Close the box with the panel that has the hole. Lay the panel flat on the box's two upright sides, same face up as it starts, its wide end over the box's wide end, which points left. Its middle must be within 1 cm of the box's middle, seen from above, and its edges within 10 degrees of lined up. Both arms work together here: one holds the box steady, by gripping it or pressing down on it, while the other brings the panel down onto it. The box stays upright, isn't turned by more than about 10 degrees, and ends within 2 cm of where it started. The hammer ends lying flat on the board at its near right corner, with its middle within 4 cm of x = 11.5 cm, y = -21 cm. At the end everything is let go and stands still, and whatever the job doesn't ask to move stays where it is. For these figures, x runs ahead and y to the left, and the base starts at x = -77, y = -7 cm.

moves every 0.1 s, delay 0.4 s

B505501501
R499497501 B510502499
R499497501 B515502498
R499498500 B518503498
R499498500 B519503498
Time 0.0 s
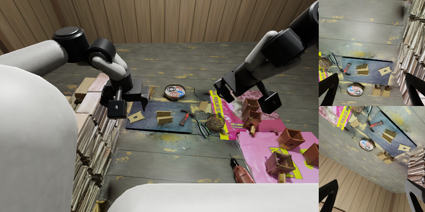C546 R556580349503583556418534455089e614551276 L476594337504600501400504501089e414539277

R498498500 B519504498
R498498500 B519504498
R499498500 B519504498
R499498500 B519504498
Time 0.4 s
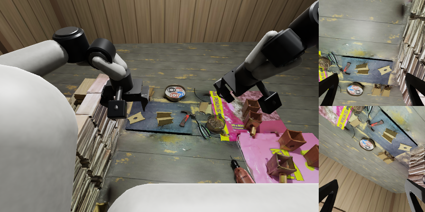C546 R556580349503583556418534455089e614551276 L476594337504600501400504501089e414539276

R498498500 B519504498
R498498500 B519504498
R499498500 B519503497
R499498500 B519503497
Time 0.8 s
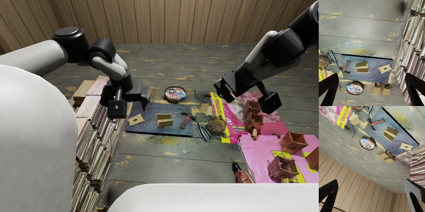C546 R556580349503583556418534455089e614551276 L476594337504600501400504501089e414539276

R498498500 B519503498
R498498500 B519504498
R498498500 B519504498
R499498500 B519504497
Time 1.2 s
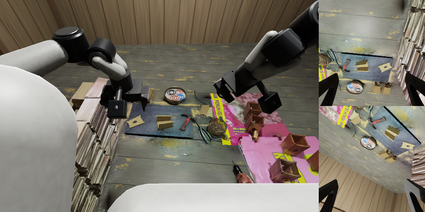C546 R556580348503583556418534455089e614551276 L476594337504600501400504501089e414539276

R499497501 B519504497
R499498500 B519504497
R499498500 B519504498
R498498500 B519504498
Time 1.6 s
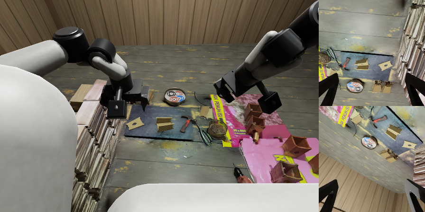C546 R556580348503583556418534455089e614551276 L476594337504600501400504501089e414539276

R498498500 B519503497
R499498500 B519503497
R499498500 B519503497
R498498500 B519504498
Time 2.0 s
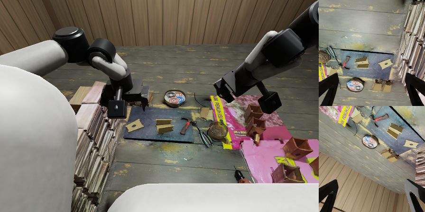C546 R556580348503583556418534455089e614551276 L476594337504600501400504501089e414539276

R498498500 B519504498
R499497500 B519504498
R499498500 B519504497
R498498500 B519504497
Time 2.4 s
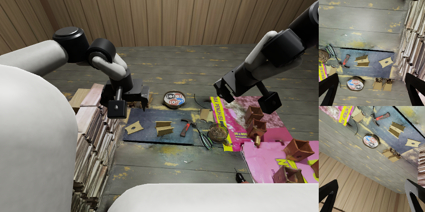C546 R556580348503583556418534455089e614551276 L476594337504600501400504501089e414539276

R498498500 B519504497
R499497501 B519504498
R499497501 B519503498
R499498500 B519503497
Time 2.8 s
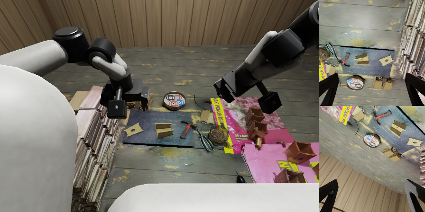C546 R556580348503583556418534455089e614551276 L476594337504600501400504501089e414539276

R499498500 B519503497
R499498500 B519504497
R498498500 B519504498
R498498500 B519504498
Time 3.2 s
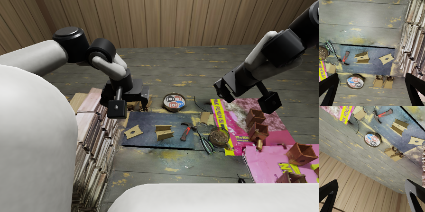C546 R556580348503583556418534455089e614551276 L476594337504600501400504501089e414539276

R498497500 B519504498
R499497500 B519504497
R499498500 B519504497
R499498500 B519504498
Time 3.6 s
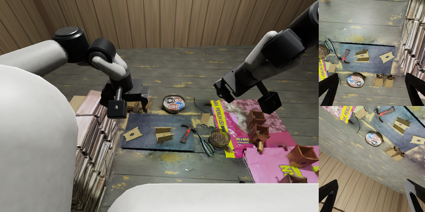C546 R556580348503583556418534455089e614551276 L476594337504600501400504501089e414539276

R498498500 B519504498
R498498500 B519503497
R498497500 B519503497
R499498500 B519503497
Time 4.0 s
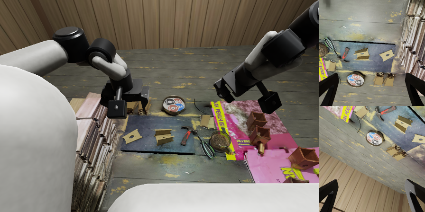C546 R556580348503583556418534455089e614551276 L476594337504600501400504501089e414539276

R499498500 B519504498
R499498500 B519504498
R498498500 B519504498
R498498500 B519504497
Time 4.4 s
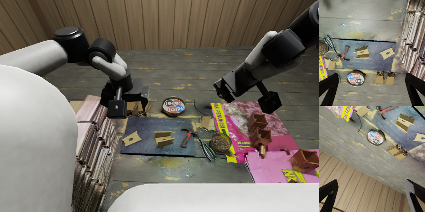C546 R556580348503583556418534455089e614551276 L476594337504600501400504501089e414539276

R499498500 B519504497
R499498500 B519504497
R499498500 B519504497
R499498501 B519504498
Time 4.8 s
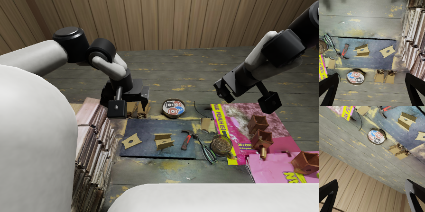C546 R556580348503583556418534455089e614551276 L476594337504600501400504501089e414539276

R499498501 B519503498
R499498500 B519503498
B519503497
R499498500 B519504497
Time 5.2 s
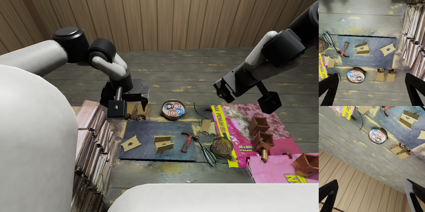C546 R556580348503583556418534455089e614551276 L476594337504600501400504501089e414539276

R498498500 B519504497
R498498500 B519504498
R499498500 B519504498
R499498500 B519504498
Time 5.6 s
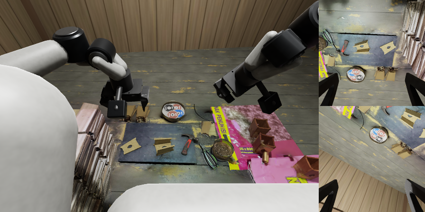C546 R556580348503583556418534455089e614551276 L476594337504600501400504501089e414539276

R499498500 B519504497
R499498501 B519504497
R499498501 B519504497
R499498500 B519504498
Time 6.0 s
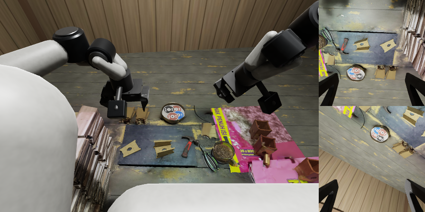C546 R556580348503583556418534455089e614551276 L476594337504600501400504501089e414539276

B519503498
R499498500 B519503497
R498498500 B519503497
R498498500 B519504498
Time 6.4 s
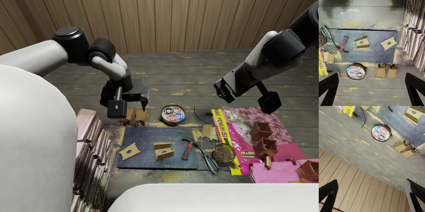C546 R556580348503583556418534455089e614551276 L476594337504600501400504501089e414539276

R499498500 B519504498
R499498500 B519504497
B519504497
R499498501 B519504497
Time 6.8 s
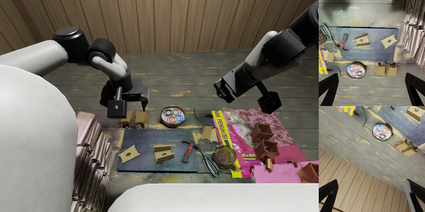C546 R556580348503583556418534455089e614551276 L476594337504600501400504501089e414539276

R499498501 B519504498
R499498500 B519504498
B519504498
B519504497
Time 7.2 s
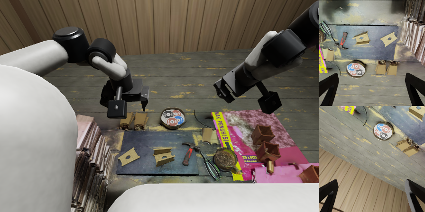C546 R556580348503583556418534455089e614551276 L476594337504600501400504501089e414539276

R498498500 B519503497
R498498500 B519503498
B519503498
B519504498
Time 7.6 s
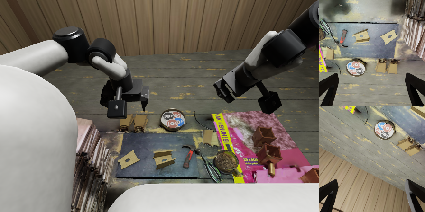C546 R556580348503583556418534455089e614551276 L476594337504600501400504501089e414539276

B519504497
B519504497
B519504498
B519504497
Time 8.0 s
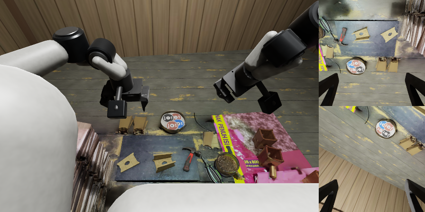C546 R556580348503583556418534455089e614551276 L476594337504600501400504501089e414539276

B519504498
B519504498
B519504497
B519504497
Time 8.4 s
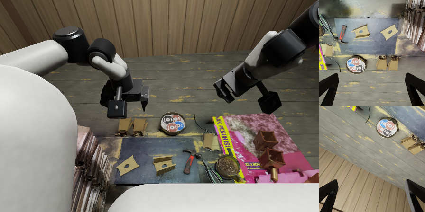C546 R556580348503583556418534455089e614551276 L476594337504600501400504501089e414539276

B519503497
B519503498
B519503498
B519504497
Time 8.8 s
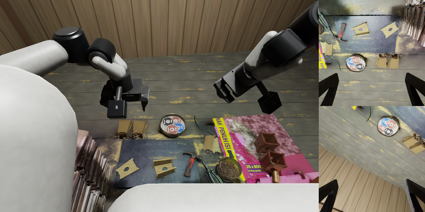C546 R556580348503583556418534455089e614551276 L476594337504600501400504501089e414539276

B518504497
B518504498
B519504498
B519504498
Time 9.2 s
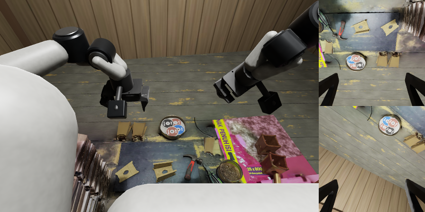C546 R556580348503583556418534455089e614551276 L476594337504600501400504501089e414539276

B519504497
B519504497
B519503497
B519503498
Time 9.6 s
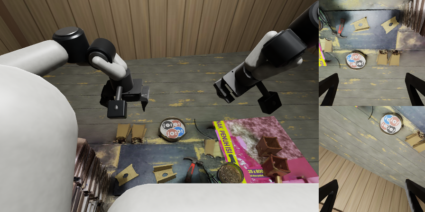C546 R556580348503583556418534455089e614551276 L476594337504600501400504501089e414539276

B519503498
B519504497
B516507498
B512511499
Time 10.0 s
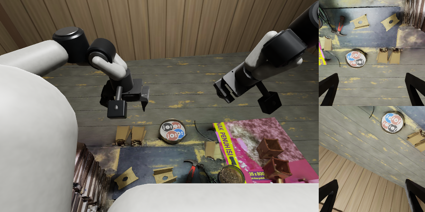C546 R556580348503583556418534455089e614551276 L476594337504600501400504501089e414539276

B509515500
B507517500
B506517500
B506517500
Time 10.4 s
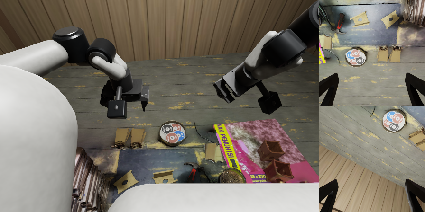C546 R556580348503583556418534455089e614551276 L476594337504600501400504501089e414539276

B506517500
B506517500
B507518500
B507518500
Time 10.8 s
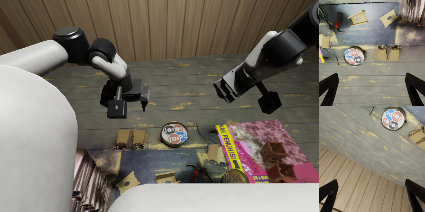C546 R556580348503583556418534455089e614551276 L476594337504600501400504501089e414539276

B507518500
B506518500
B505513500
B503508500
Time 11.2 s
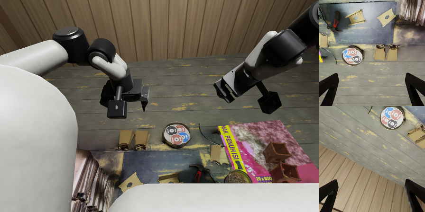C546 R556580348503583556418534455089e614551276 L476594337504600501400504501089e414539276

hold
hold
hold
hold
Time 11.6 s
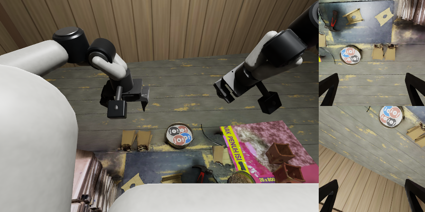C546 R556580348503583556418534455089e614551276 L476594337504600501400504501089e414539276

R500515500498505500500 L499514500500502500500
R500530500496510500500 L498528499500503500500
R501539499495513500500 L500538496499504500500
R501525500497508501500e501499497 L500525497e502502502
R501524500497508501491e502495498 L500524498499503499500e503500503
R503528501497511500491 L498524503501504500500
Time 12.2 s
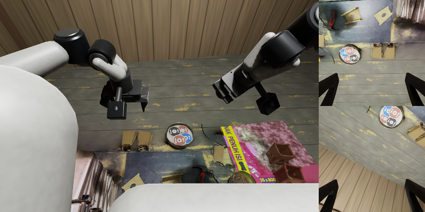C546 R555583348505583555416533457089e614552276 L475596337503600502400503503089e414540277

R502535500495513499495 L496531503500503500500
R501539500494514500500e494509502 L501537497498504499500
R499538500495514501500e495506502 L500538496499504500500
R501533501496512500500 L500535498499504500500
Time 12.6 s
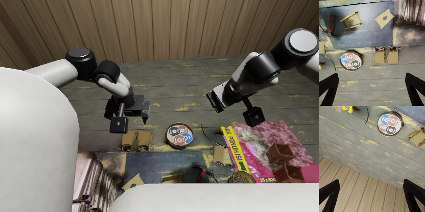C546 R555595348511586550410530467082e613555275 L475608336503600500400503507089e415544277

R499532502496512501491 L499535497499504499500
R499536500495514501491 L499536498499504499500
R500538497495513500495e493506505 L500534497499504499500
R499537497495512500496e493501507 L501534496499504499500
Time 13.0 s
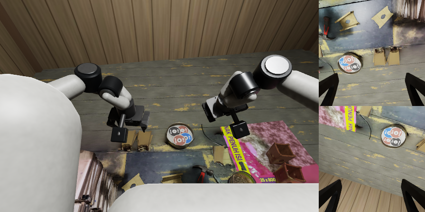C546 R556610347520590540406528483080e611559276 L474622336502600500401502513089e417553278

R500533502496513500495 L501535497499504499500
R500527506497513501500 L500533496498503500500
R497531500495512501495e489508507 L501533495498504500500
R499537496494514500495e488507508 L501533498499505499500
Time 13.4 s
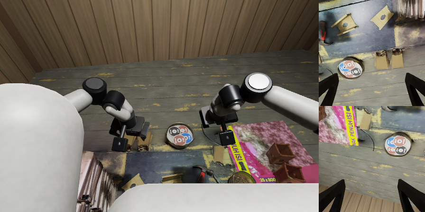C546 R555625346525592529404527498069e608565277 L473635336502600500402502518089e420563277

R500531499496512500500 L501531497499503499500e511517499
R496527503497512501500 L503532494498503499500e511515500
R496533501495514501500 L501533497499504500500
R498531498495512501500e487505509 L500527500500503499500
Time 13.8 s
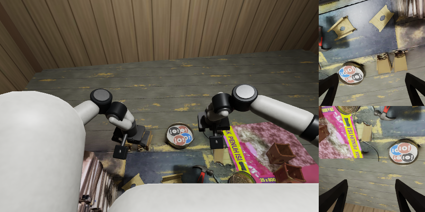C546 R555638346529594518405527514062e604568279 L472647336501600500403501524089e424573277

R499532497495513501491e487503510 L504530495499504499500
R498531502496514501491 L502534494498505499500e510504506
R496524504497512501495 L502528495498503499500e505495510
R493527500496512502496 L498524500500503500500
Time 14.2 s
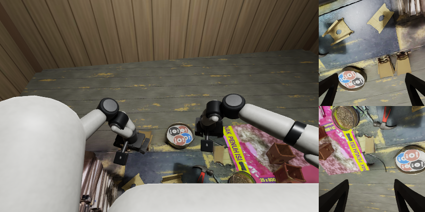C546 R555650346531595507409528530060e598573281 L471660336501600500404501528089e429580276

R496534498494515502495e478510509 L494525510502504501500
R499528498495512501500e483504510 L499521505501503500500
R496526498495512501495 L505523500500504499500e511492516
R492528503496515502495 L501530501500504500500e515491520
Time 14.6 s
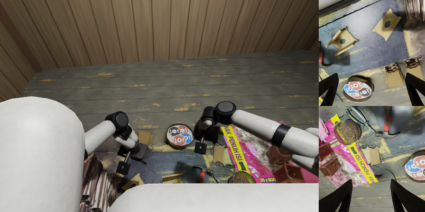C546 R555661346531595496415530543050e593576284 L472673332502600497406503534089e434583277

R493523502497512502500 L496521503500503501500
R494527497496511501496 L499519507502503500500
R494533498494515501500e462504516 L502525508502505500500
R495524498496511501500e470499514 L503520501500504500500e525490523
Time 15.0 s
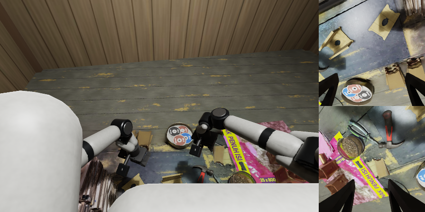C546 R556673345529594483425533557042e585580287 L471683333502600497408503539089e438582282

R491521499496511502495 L503518503500504499500
R492527504496516502495 L501522512502504499500
R488532498493517502492 L499528510502506501500
R481538492495517503495 L505534504501506499500
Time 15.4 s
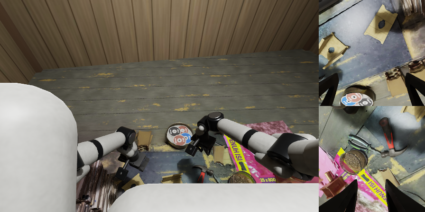C546 R556685344524593472437537568037e573583292 L469694332499600497410501544089e446581288

R484535485492511503500 L505524503500504499500
R491533487493511502496e483536498 L501524503500504500500e511520507
R497521499495507500500e488528504 L497515507e496513507
R497523501496510500500e490529503 L494522506501503501500
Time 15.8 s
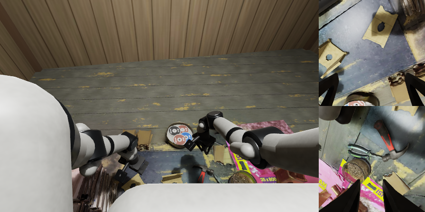C546 R556689348516592465453538579028e560584297 L468700333499600497413501550089e457578295

R491518502496506502500 L499515506
R491523500496511502495 L494523502500503501500
R497519501496508501495 L495516502
R496524498496511501500 L493523500499503502500e504522503
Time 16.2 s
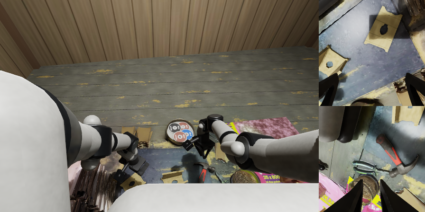C546 R554690343508589455465545582022e555586296 L468698332500600496416502554089e461575297

R496518501496508501500 L496516501e500516504
R496522499496511501495 L497521505499503502500
R496516501497508501495 L500513507
R496521499496511501500 L496520502498504502500
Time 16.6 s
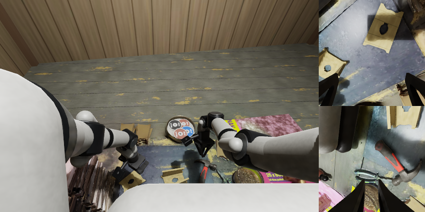C546 R552687343501587450474548584017e554585296 L467694332499600496418502558089e458572298

R495515501496508501500 L497514500498502501500
R495521500494511501500 L495520499497504502500
R494525499496517501500 L494525500497505503500
R497521499495511501500 L493520500498503503500
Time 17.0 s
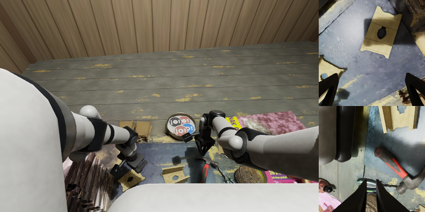C546 R551685342494584447485552584012e554585297 L466692333497600494420501561089e459569299

R496522499493511501494 L497521498497503502500
R493526498494516501494e505531501 L494524500497505503500
R496520499495510501500 L491519502498504503500
R496521498494510501496 L496519500498504502500
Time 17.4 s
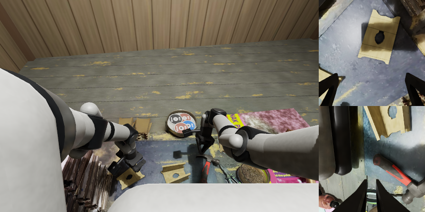C546 R550682343484582444499556583012e554584298 L465689332494599491424501565089e459567300

R496523500493516501500 L495521502498505503500
R495527499492519502500 L491525499496505504500
R495529496491518502500 L493526498496506504500
R496528496490518501500 L494525499497506504500
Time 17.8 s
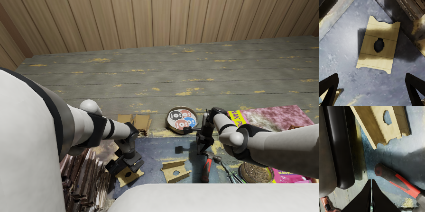C546 R547679342474577442512562578001e555583298 L463686332490599488427501569089e459566300

R495527496490518501500 L494524500497506504500
R496525499491518501500 L494523501497506504500e512526504
R497524499492517502500 L495521501497506504500e511524504
R498518498494510501500 L500514506499503501500
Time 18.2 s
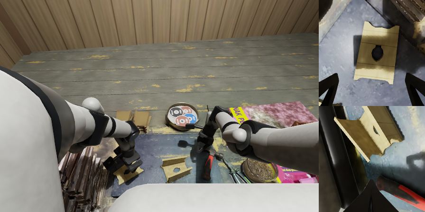C546 R545677342457572446530568567000e556581300 L460684331485598485432501574089e460565301

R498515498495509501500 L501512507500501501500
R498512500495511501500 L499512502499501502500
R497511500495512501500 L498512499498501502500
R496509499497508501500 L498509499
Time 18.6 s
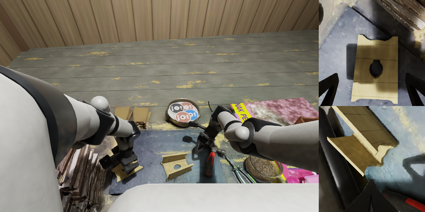C546 R543675341444567451544574551000e558579300 L457682329478596481438501578089e463563302

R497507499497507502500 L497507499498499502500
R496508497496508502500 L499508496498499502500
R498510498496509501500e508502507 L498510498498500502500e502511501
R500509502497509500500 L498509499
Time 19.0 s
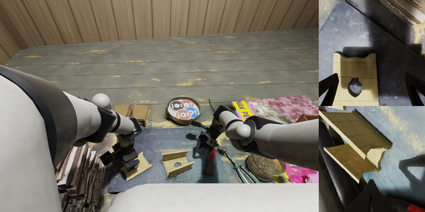C546 R542674342438564456550577540000e558579301 L456680331476595482439500579089e464562302

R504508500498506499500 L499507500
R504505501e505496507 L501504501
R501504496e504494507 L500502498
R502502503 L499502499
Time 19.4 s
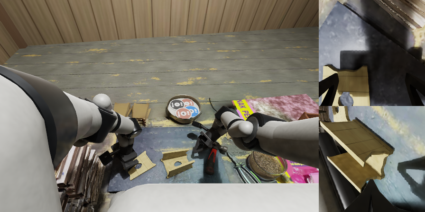C546 R539673341430560460552580530000e560576302 L455679330474594480439500579089e464562302

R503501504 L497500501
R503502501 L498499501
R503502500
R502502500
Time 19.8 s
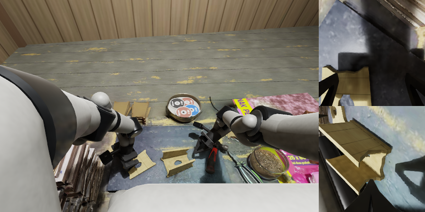C546 R539672340429559461553581526000e561573304 L456678330473594479439500580089e463561303

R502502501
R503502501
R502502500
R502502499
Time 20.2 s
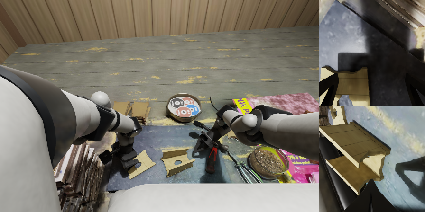C546 R540671340429559462553581527000e561573304 L455678330473594480439500579089e463561303

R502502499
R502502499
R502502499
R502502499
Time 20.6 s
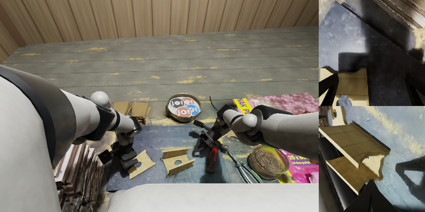C546 R540671341429560462553580527000e561573304 L455678330473594479439500579089e463561303

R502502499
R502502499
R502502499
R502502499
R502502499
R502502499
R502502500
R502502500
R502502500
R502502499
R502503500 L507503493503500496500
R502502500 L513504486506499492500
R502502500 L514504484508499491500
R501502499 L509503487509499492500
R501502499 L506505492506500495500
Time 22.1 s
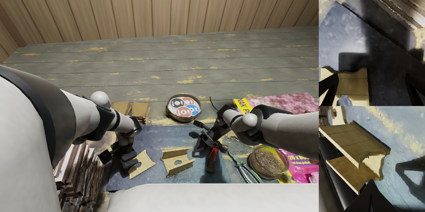C546 R540671341429560462553580527000e561573304 L456678330474594479439500579089e462560303

R502502499 L503508495
R502502499 L503511500
R501502499 L504514501
R501502499 L509513504
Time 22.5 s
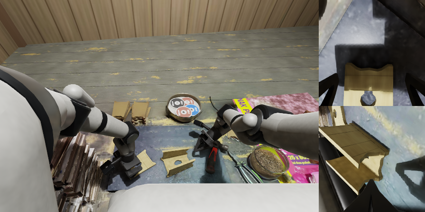C546 R540671341429560462553580528000e561573304 L462679323486598487438501578089e453555301

R501502499 L513510507
R501502499 L513507506
R502501499 L510506504
R501501499 L506506503
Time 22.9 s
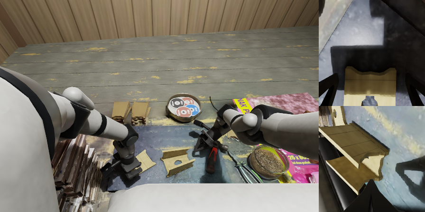C546 R540671341429560462553580528000e561573304 L462681323486598488438500578089e453557301

R501502499 L506505503
R502502500 L507504502
R501502499 L507504502
R502502500 L505505502
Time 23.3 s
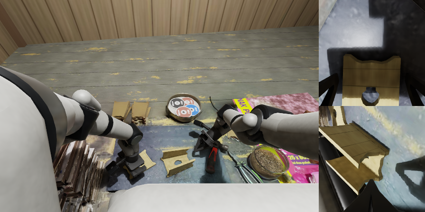C546 R540671341429560462553580527000e561573304 L466683326487599489438500578089e456559301

R502502500 L503505500
R502502500 L502504499
R501502499 L500503498
R501502500 L500503499
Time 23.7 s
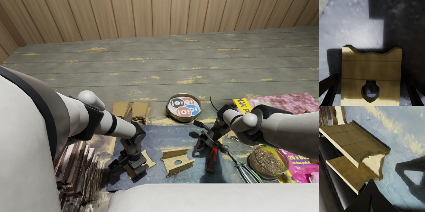C546 R540671341429560462553580527000e561573304 L469683327487599489438500578089e458560302

L500504499
L500504499
R501502498 L500504499
R501502498 L501504498
L501503498
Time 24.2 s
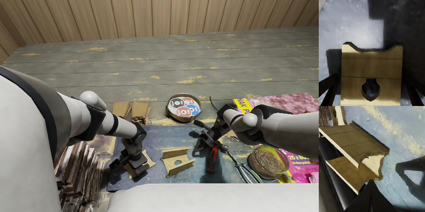C546 R540671341429560462553580528000e561573304 L469683327487599489438500578089e459560302

R501502499 L501503499
R501502499 L500502499
L500502499
L500502499
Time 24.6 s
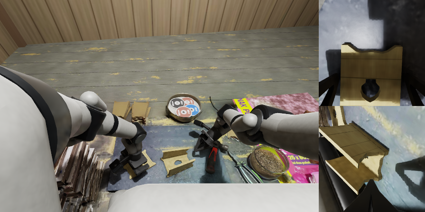C546 R540671341430560462553580528000e561573304 L469683327487599489438500578089e459561302

L500503499
L500502499
L500502499
L500502499
L499502499
L499502499
L499502500
L500502500
L500502499
L500503499
L499502500
L500502499
L500504499
L500505499
L501505499500500500460
L502504499500500500460
L501503500500500500460
L501503499500500500460
L501503499500500500460
L501496499
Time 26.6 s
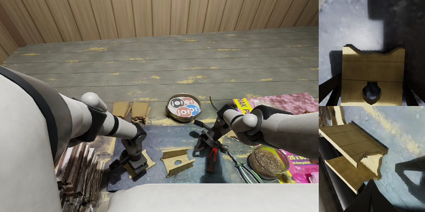C546 R541671341430560462554580528000e561573304 L469684327487598489438500578078e459561302

L501490499
L500470500500493500490
L495452505501486501490
L492454507502481502490
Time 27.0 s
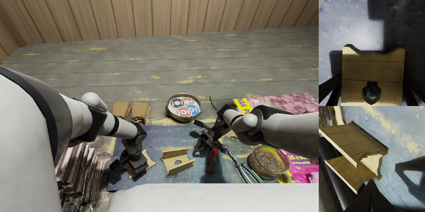C546 R541671341430560462554580528000e561573304 L469684327487598489438501578078e459560302

L492464509503480502490
L498474502501480501490
L503478500500481501490
L509482503501481501490
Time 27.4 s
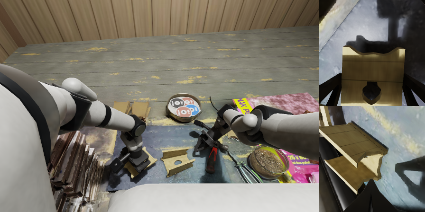C546 R541671341430560462554580528000e561573304 L471671326489598486428502569078e453552302

L513486504501481500490
L517492503500480500490
L519495505501480501490
L523496506502480501490e494504497
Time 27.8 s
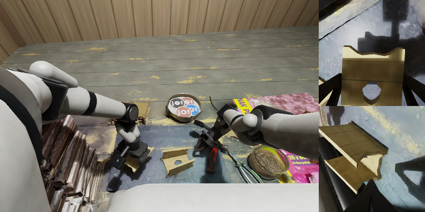C546 R541671341430560462554580528000e561573304 L472661327492598484411501546078e446544301

L525497504501480500490e493505497
L524499502500479500490
L523502498499480501490
L524502499500480501490
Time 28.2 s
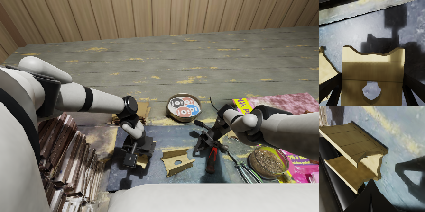C546 R541671341430560462554580528000e561573304 L480657328497598482402500519078e444542300

L523502500501480501490
L521502500502480501490
L518503500502480502490
L509504498500465505490
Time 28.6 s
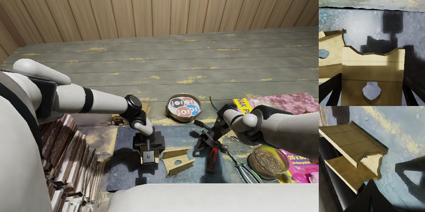C546 R541671341430560462554580528000e561573304 L490655330502598483400500490078e443543300

L501504496497450507490
L496503494495445508490
L496503496496444508490e493524493
L507504496499460505490e499527497
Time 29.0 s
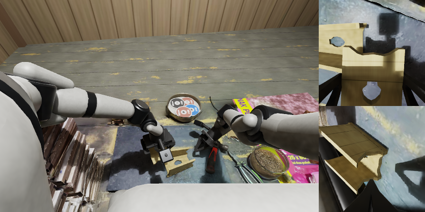C546 R541671341430560462554580528000e561573304 L499655331505599487409500459078e442544299

L516507493500475502490
L519507493501480502490
L525504496502481501490
L524504498502482501490
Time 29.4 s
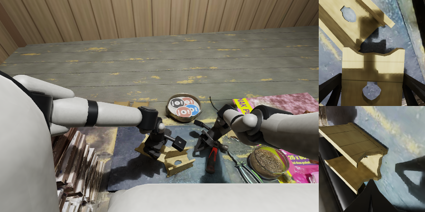C546 R541671341430560462554580528000e561573304 L499654333505599489462492408078e440550297

L523506496501481501490
L515505494500489501490
L514504494500491501490
L511504497501488502490
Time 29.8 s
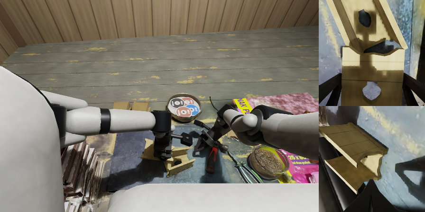C546 R541671341430560462554580528000e561573304 L505655333504600494492494400078e443559298

L513505496501487501490
L510505494499493500490
L507504494499495500490
L506503497500493501490
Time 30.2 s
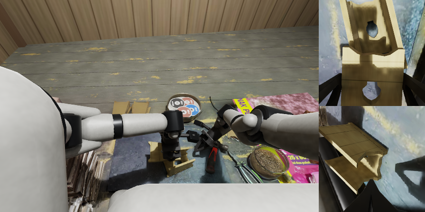C546 R541671341430560462554580528000e561573304 L510656333503600498510498401078e448566297

L508503497500492501490
L510504495500493501490
L508504495500493501490
L506504495499495501490
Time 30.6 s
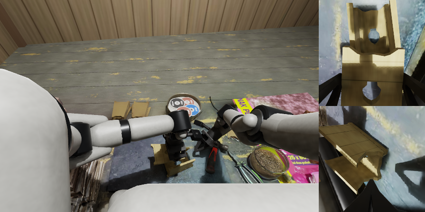C546 R541671341430560462554580528000e561573304 L514656333503600500522499402078e451573296

L503503496499497500490e504502501
L500502498
L498502499
L498501502
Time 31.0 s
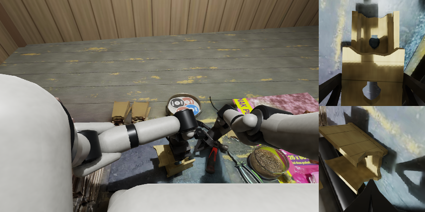C546 R541671341430560462554580528000e561573304 L517656332503600501531501405078e455578294

hold
hold
hold
L499501501
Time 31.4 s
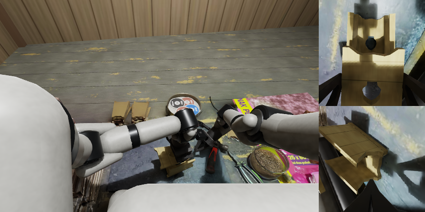C546 R541671341430560462554580528000e561573304 L518657331503600501533500405078e456578294

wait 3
R495506496 L501504501
R490511493 L503506501
R486515490 L506506501
R484517489 L508506500
R481515491 L508507500
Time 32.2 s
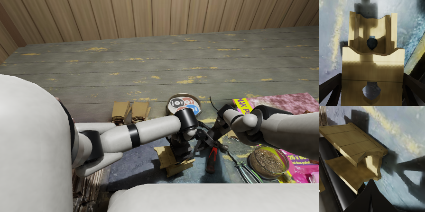C546 R541671341430560462554580528000e561573304 L517657332502600501533500406078e456578295

R483513493 L507506500e508498505
R486509496 L506505498e507497505
R488507499 L505504500500500501490
R490507499 L505503503
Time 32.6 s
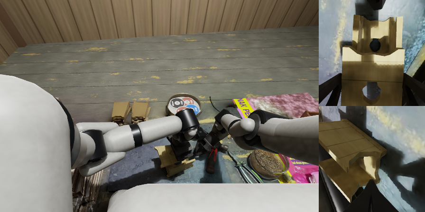C546 R538677337430560462554580527000e560576303 L518659334502600502533501406078e458578295

R491507498 L506503501
R494507498 L505505500
R496506500 L505507501
R496504499 L505505499
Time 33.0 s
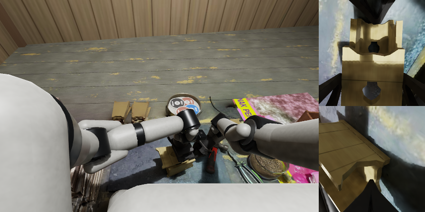C546 R534680336430560462553580527000e558579301 L520661333501600501533500406078e460578296

R496505497e497514490 L507505499e506497504
R496505496e497513490 L507506499e508496505
R497506494 L505504500
R503506494e495505497 L504500502
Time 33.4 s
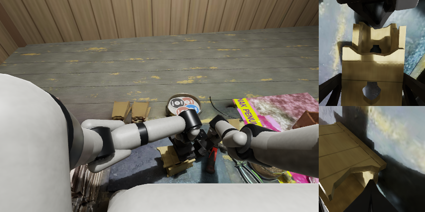C546 R533682336430561463554579528000e556583298 L521662335501600502534501406078e462578297

R503506495e494503499 L502500500
R502505496e494502499
R500505496
R500505495
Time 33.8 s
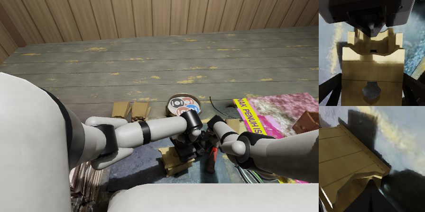C546 R531682336429560463553580529000e556586295 L522664334501600501533501406078e464577298

R500505495
R500505495
R500505495
R500506494 L506503500
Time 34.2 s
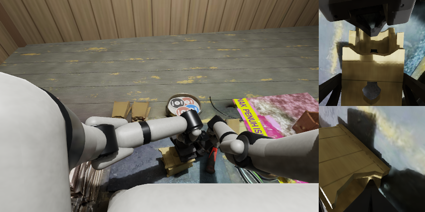C546 R531682336429560463553580528000e555586295 L522664334501600501533501406078e464577298

R501508493 L511505500
R501508493 L511506500
R501507494 L508506499
R501507495 L503508497
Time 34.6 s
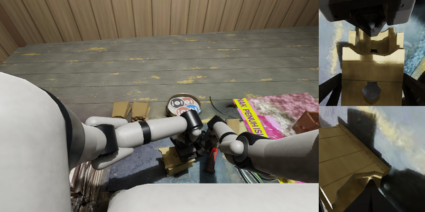C546 R531682336429560463553580528000e555587295 L523664334501600501533501406078e464577298

R501507494 L501508497e505498502
R501507495 L501507498e505497503
R501507494 L499505499
R501507494 L500503502
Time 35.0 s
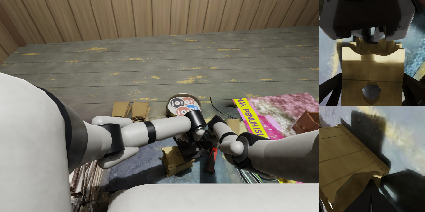C546 R531682336429560463553580528000e555587295 L526664335501600502533501406078e467577298

R501507494 L499504501
R501507495 L500504501500500501514
R501507494 L499503500500500501513
R501507494 L499503500499500500512
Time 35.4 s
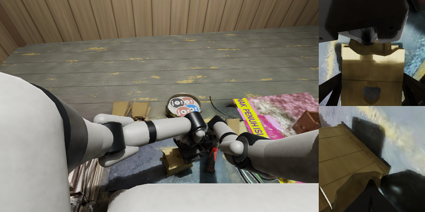C546 R531681336429559463552580528000e555587295 L526666334501600500533500406078e468576299

R502507494 L499502499
R502507494 L499502500
R502507494 L498502500
R502507494e497505495 L498502499
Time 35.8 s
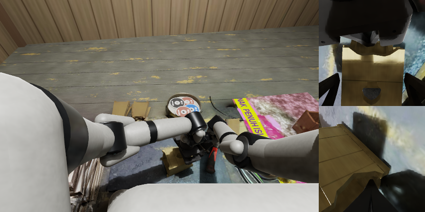C546 R531681336429560462552580528000e555587295 L526666334501600501533500406088e469576299

R502507494e497507494 L499493499
R501507493 L499483499
R502502498500500499500 L495476498500500500500
R504497502501501499500 L490474499501499499500
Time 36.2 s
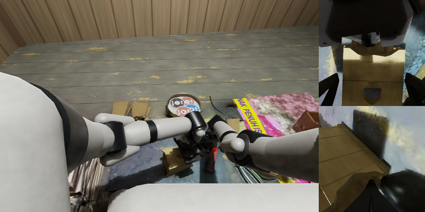C546 R531681336429560462552580528000e555586296 L526666335501600501533500406089e468576299

R507495502 L485476497501499498500
R510493502 L481475495501499498500e472483499
R512489504e515469521 L486484498e482485502
R513485507e517464525 L492493502
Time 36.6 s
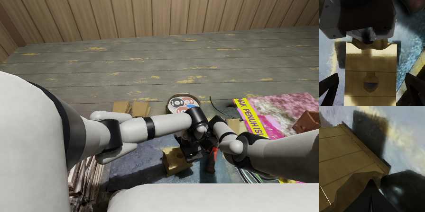C546 R531681336429559463552580528000e555586295 L527660334503600501532500405089e465574300

R520478516
R523477519503500498500 L501501497
R518485509501506494514 L500501498
R515493507501512489509 L500501498e500492504
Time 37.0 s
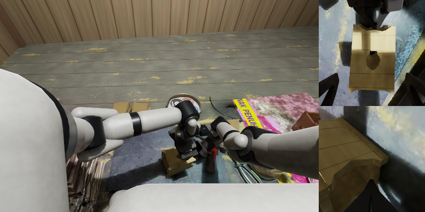C546 R534681334428559462552581526000e558582298 L522653334505600502534500406089e458571300

R514497505501514487514 L501501498e501491505
R514497506501515487506 L498501502
R516496506501515487512 L498501502
R517496506501515487509
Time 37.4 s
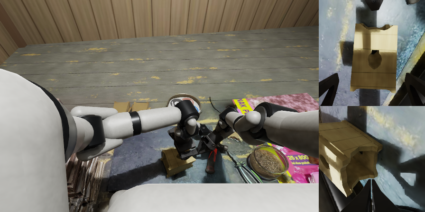C546 R542674339431564467559577525006e563570305 L522653333506600502534500406089e457570300

R516497505500515487513
R515497503500515487509
R515497503500514486513 Le507482501
R514495501500514487509 L500498498e508477501
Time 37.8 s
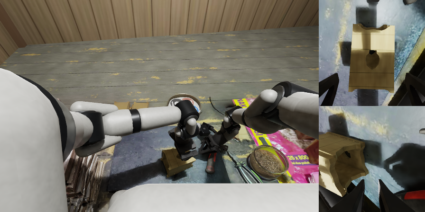C546 R548674340438576481576564512020e568559308 L522653333506600502533500406089e458568301

R513494499499515488513 L502495496
R515494499500515487509 L503493500
R515495499500515487513 L501496499
R513494498500515487509 L500498495
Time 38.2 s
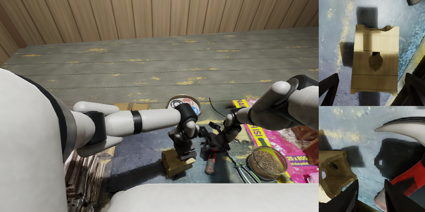C546 R555677343451587494587548496036e571557308 L521658333505600503534501406089e459569301

R512495499500514487513 L501499493
R509496499499513489509 L502498494
R503497499499509494505 L502498495
R499501499500504497500 L501501495
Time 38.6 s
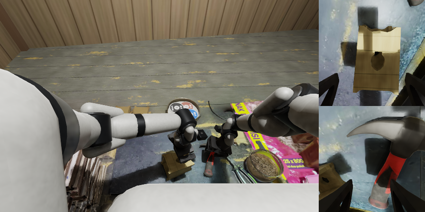C546 R561684344468595502592532477052e573561306 L521664335505600504534502406089e462570301

R498505498 L500502495
R499507497500502499500 L500502496
R498507499 L500502496
R499505501500502498500 L500502496
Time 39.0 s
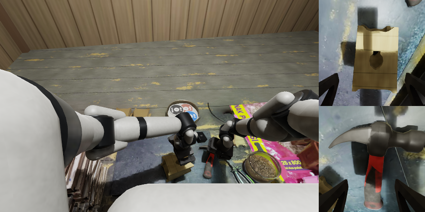C546 R566687344482598506591519463062e574563305 L522667335506600504534502406089e463571301

R496502501 L500502496
R494500500 L500502495
R495499501 L500502496
R497498502 L500501498
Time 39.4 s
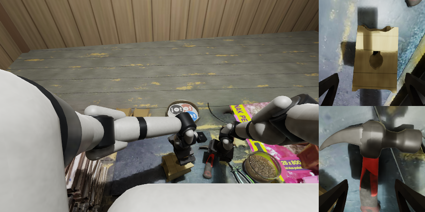C546 R568690343484598506591517461062e573565304 L522667335506600504534502406089e463571301

R496499501
R496499501
R496499501
R495498500
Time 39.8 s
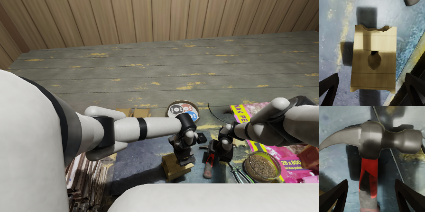C546 R567691343485599506591517461062e573566304 L522668334506600503534501406089e463571300

R495498500
R496498501
R496499501
R496498501
R496498501
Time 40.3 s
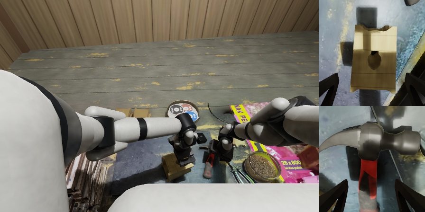C546 R568691343485599506591516461062e573566304 L522668334506600503534501406089e463571300

R496498501
R496498501
R495498501
R496498501
R495498501
R495498501
R496498501
R495498501
R495498501
R495498501
R495498501
R495498501
R496498500
R498499500
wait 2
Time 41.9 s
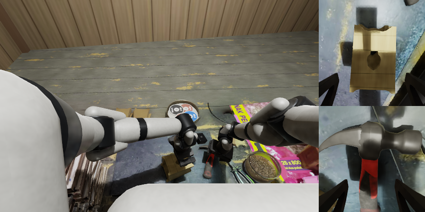C546 R567691343485599506590516461062e572566304 L522668333506600503534501406089e463572300

hold
R498505503500501501500
R496511504500502501500
R495514501
R492514496
R495513497499499501492
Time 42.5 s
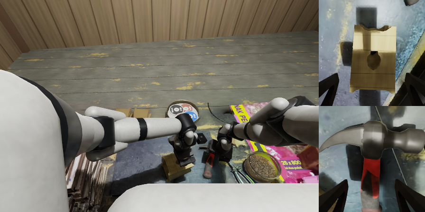C546 R567691344485599507590516460062e572567303 L522668333506600503534501406089e463572300

R498511498499499501492
R497507498500499501487
R496503496500499501492
R497500498
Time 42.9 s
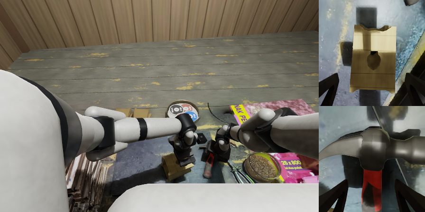C546 R566696345485599507589517458061e567574302 L522668333506600503534501406089e463572300

hold
R502500500
R502500500
R502499500500499500460
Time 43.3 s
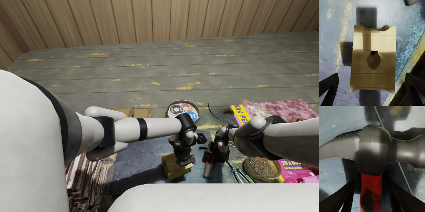C546 R565699344484599506589517458046e564578300 L522668333506600503534501406089e463572300

R502498501500499500460
R501499502500499500469
R501499501500499500472
R501499501501499500472
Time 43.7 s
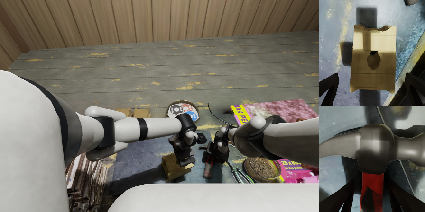C546 R565699344484599506589517458038e564578300 L522668333506600503534501406089e463572300

R500499500501499500472
R499490497
R499480495
R503481496500492499490
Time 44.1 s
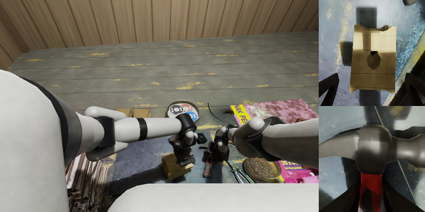C546 R565699344484599506589517458029e564578300 L522668333506600503534501406089e463572300

R512486505502485497490
R512492504502481498490
R502495497501481500490
R497497493500481501490
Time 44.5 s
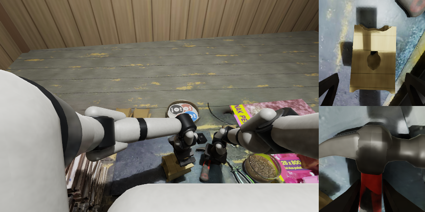C546 R560696340481598504590519460029e568572302 L522668333506600503534501406089e463572300

R499497494500481500490
R502496497501480499490
R500496499502480500490
R500497498501481501490
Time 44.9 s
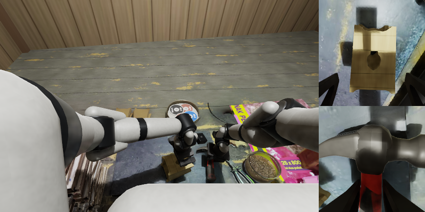C546 R562694339482598501597518483029e569568304 L522668333506600503534501406089e463572300

R500498497500481500490
R500505498501488500490
R496511499501495501490
R497511499
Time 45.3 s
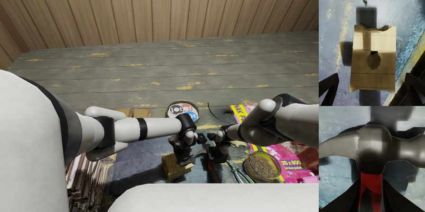C546 R563694337483598496598517510029e568566306 L522668333506600503534501406089e463572300

R499508498
R499504499
hold
R500500500500499500527
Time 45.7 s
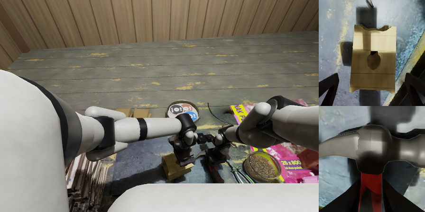C546 R562697336483599495596517522029e566568305 L522668333506600503534501406089e463572300

R500500499500499500527
R500500499500499500524
R501500499500499500505
hold
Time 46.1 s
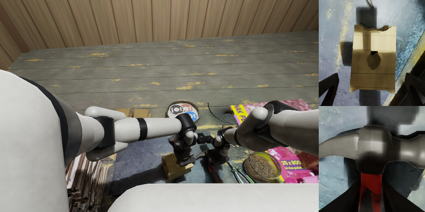C546 R562698336483598495596517522030e565570304 L522668333506600503534501406089e463572300

hold
hold
R501485499
R501470499
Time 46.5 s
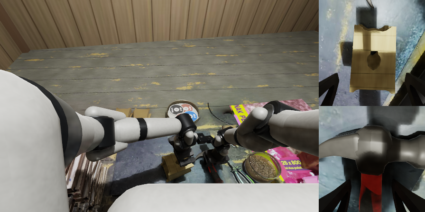C546 R562699336483598495596517522054e565570305 L522668333506600503534501406089e463571300

R503461504499500499500
R508470508502501498500 L500496498
R506469502 L503493498
R504480497 L503494499
R504487497 L502494498
R504495497 L502495499
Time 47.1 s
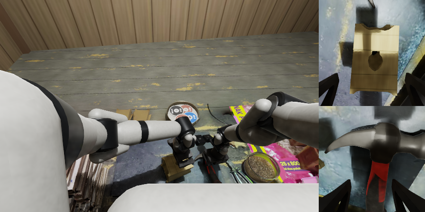C546 R560694336482598494595519524054e566566306 L521673334505600503534501406089e465573300

R504499498 L501497500
R504500498 Le497502500
R504500498
R505499499 L500499498
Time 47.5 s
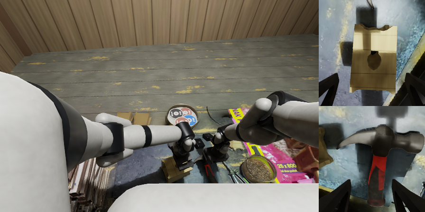C546 R560694337482598495595518524054e566565307 L522678334505600503534501406089e468576299

R505499500 L499498499
R505499500 L499498500
R504499499 L498498500
R504499499 L498498500
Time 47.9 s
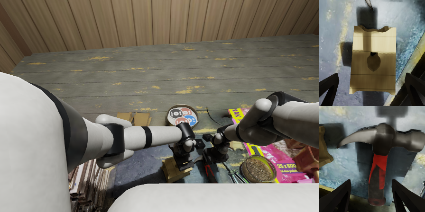C546 R560694336482598495595518524054e566565306 L522679333506600503533501406089e468576298

R504499499 L498498500
R505499500 L498498500
R505499500 L498498500
R504499500 L499498500
R503499500
R502499499
R503499500
R502499500
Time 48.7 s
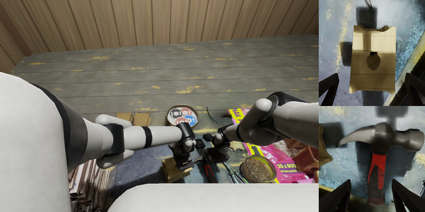C546 R561694336483598495595518524054e566565306 L522679333506600503533501406089e468576298

R502499499
R502499499
R503499500
R503499500
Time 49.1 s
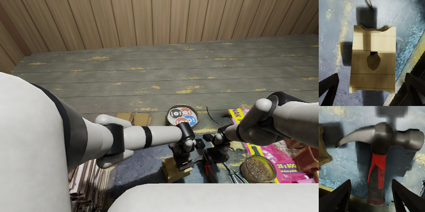C546 R561694336483598495595518524054e566565306 L522679333506600503533501406089e468576298

R502499500
R502499500
R502499500
R502499500
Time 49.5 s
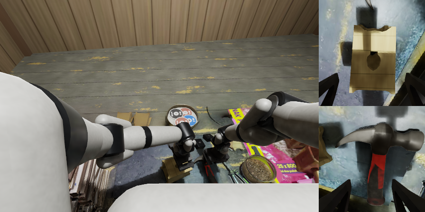C546 R561694336483598495595518524054e566565306 L522679333505600503533501406089e468576298

R502499499
R502499499
R502499500
R503499500
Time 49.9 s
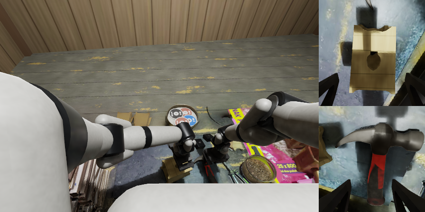C546 R561694336483598495595518524054e566565306 L522679333505600503533501406089e468576298

R502499500
R503499500
R502499499
R502499499
done
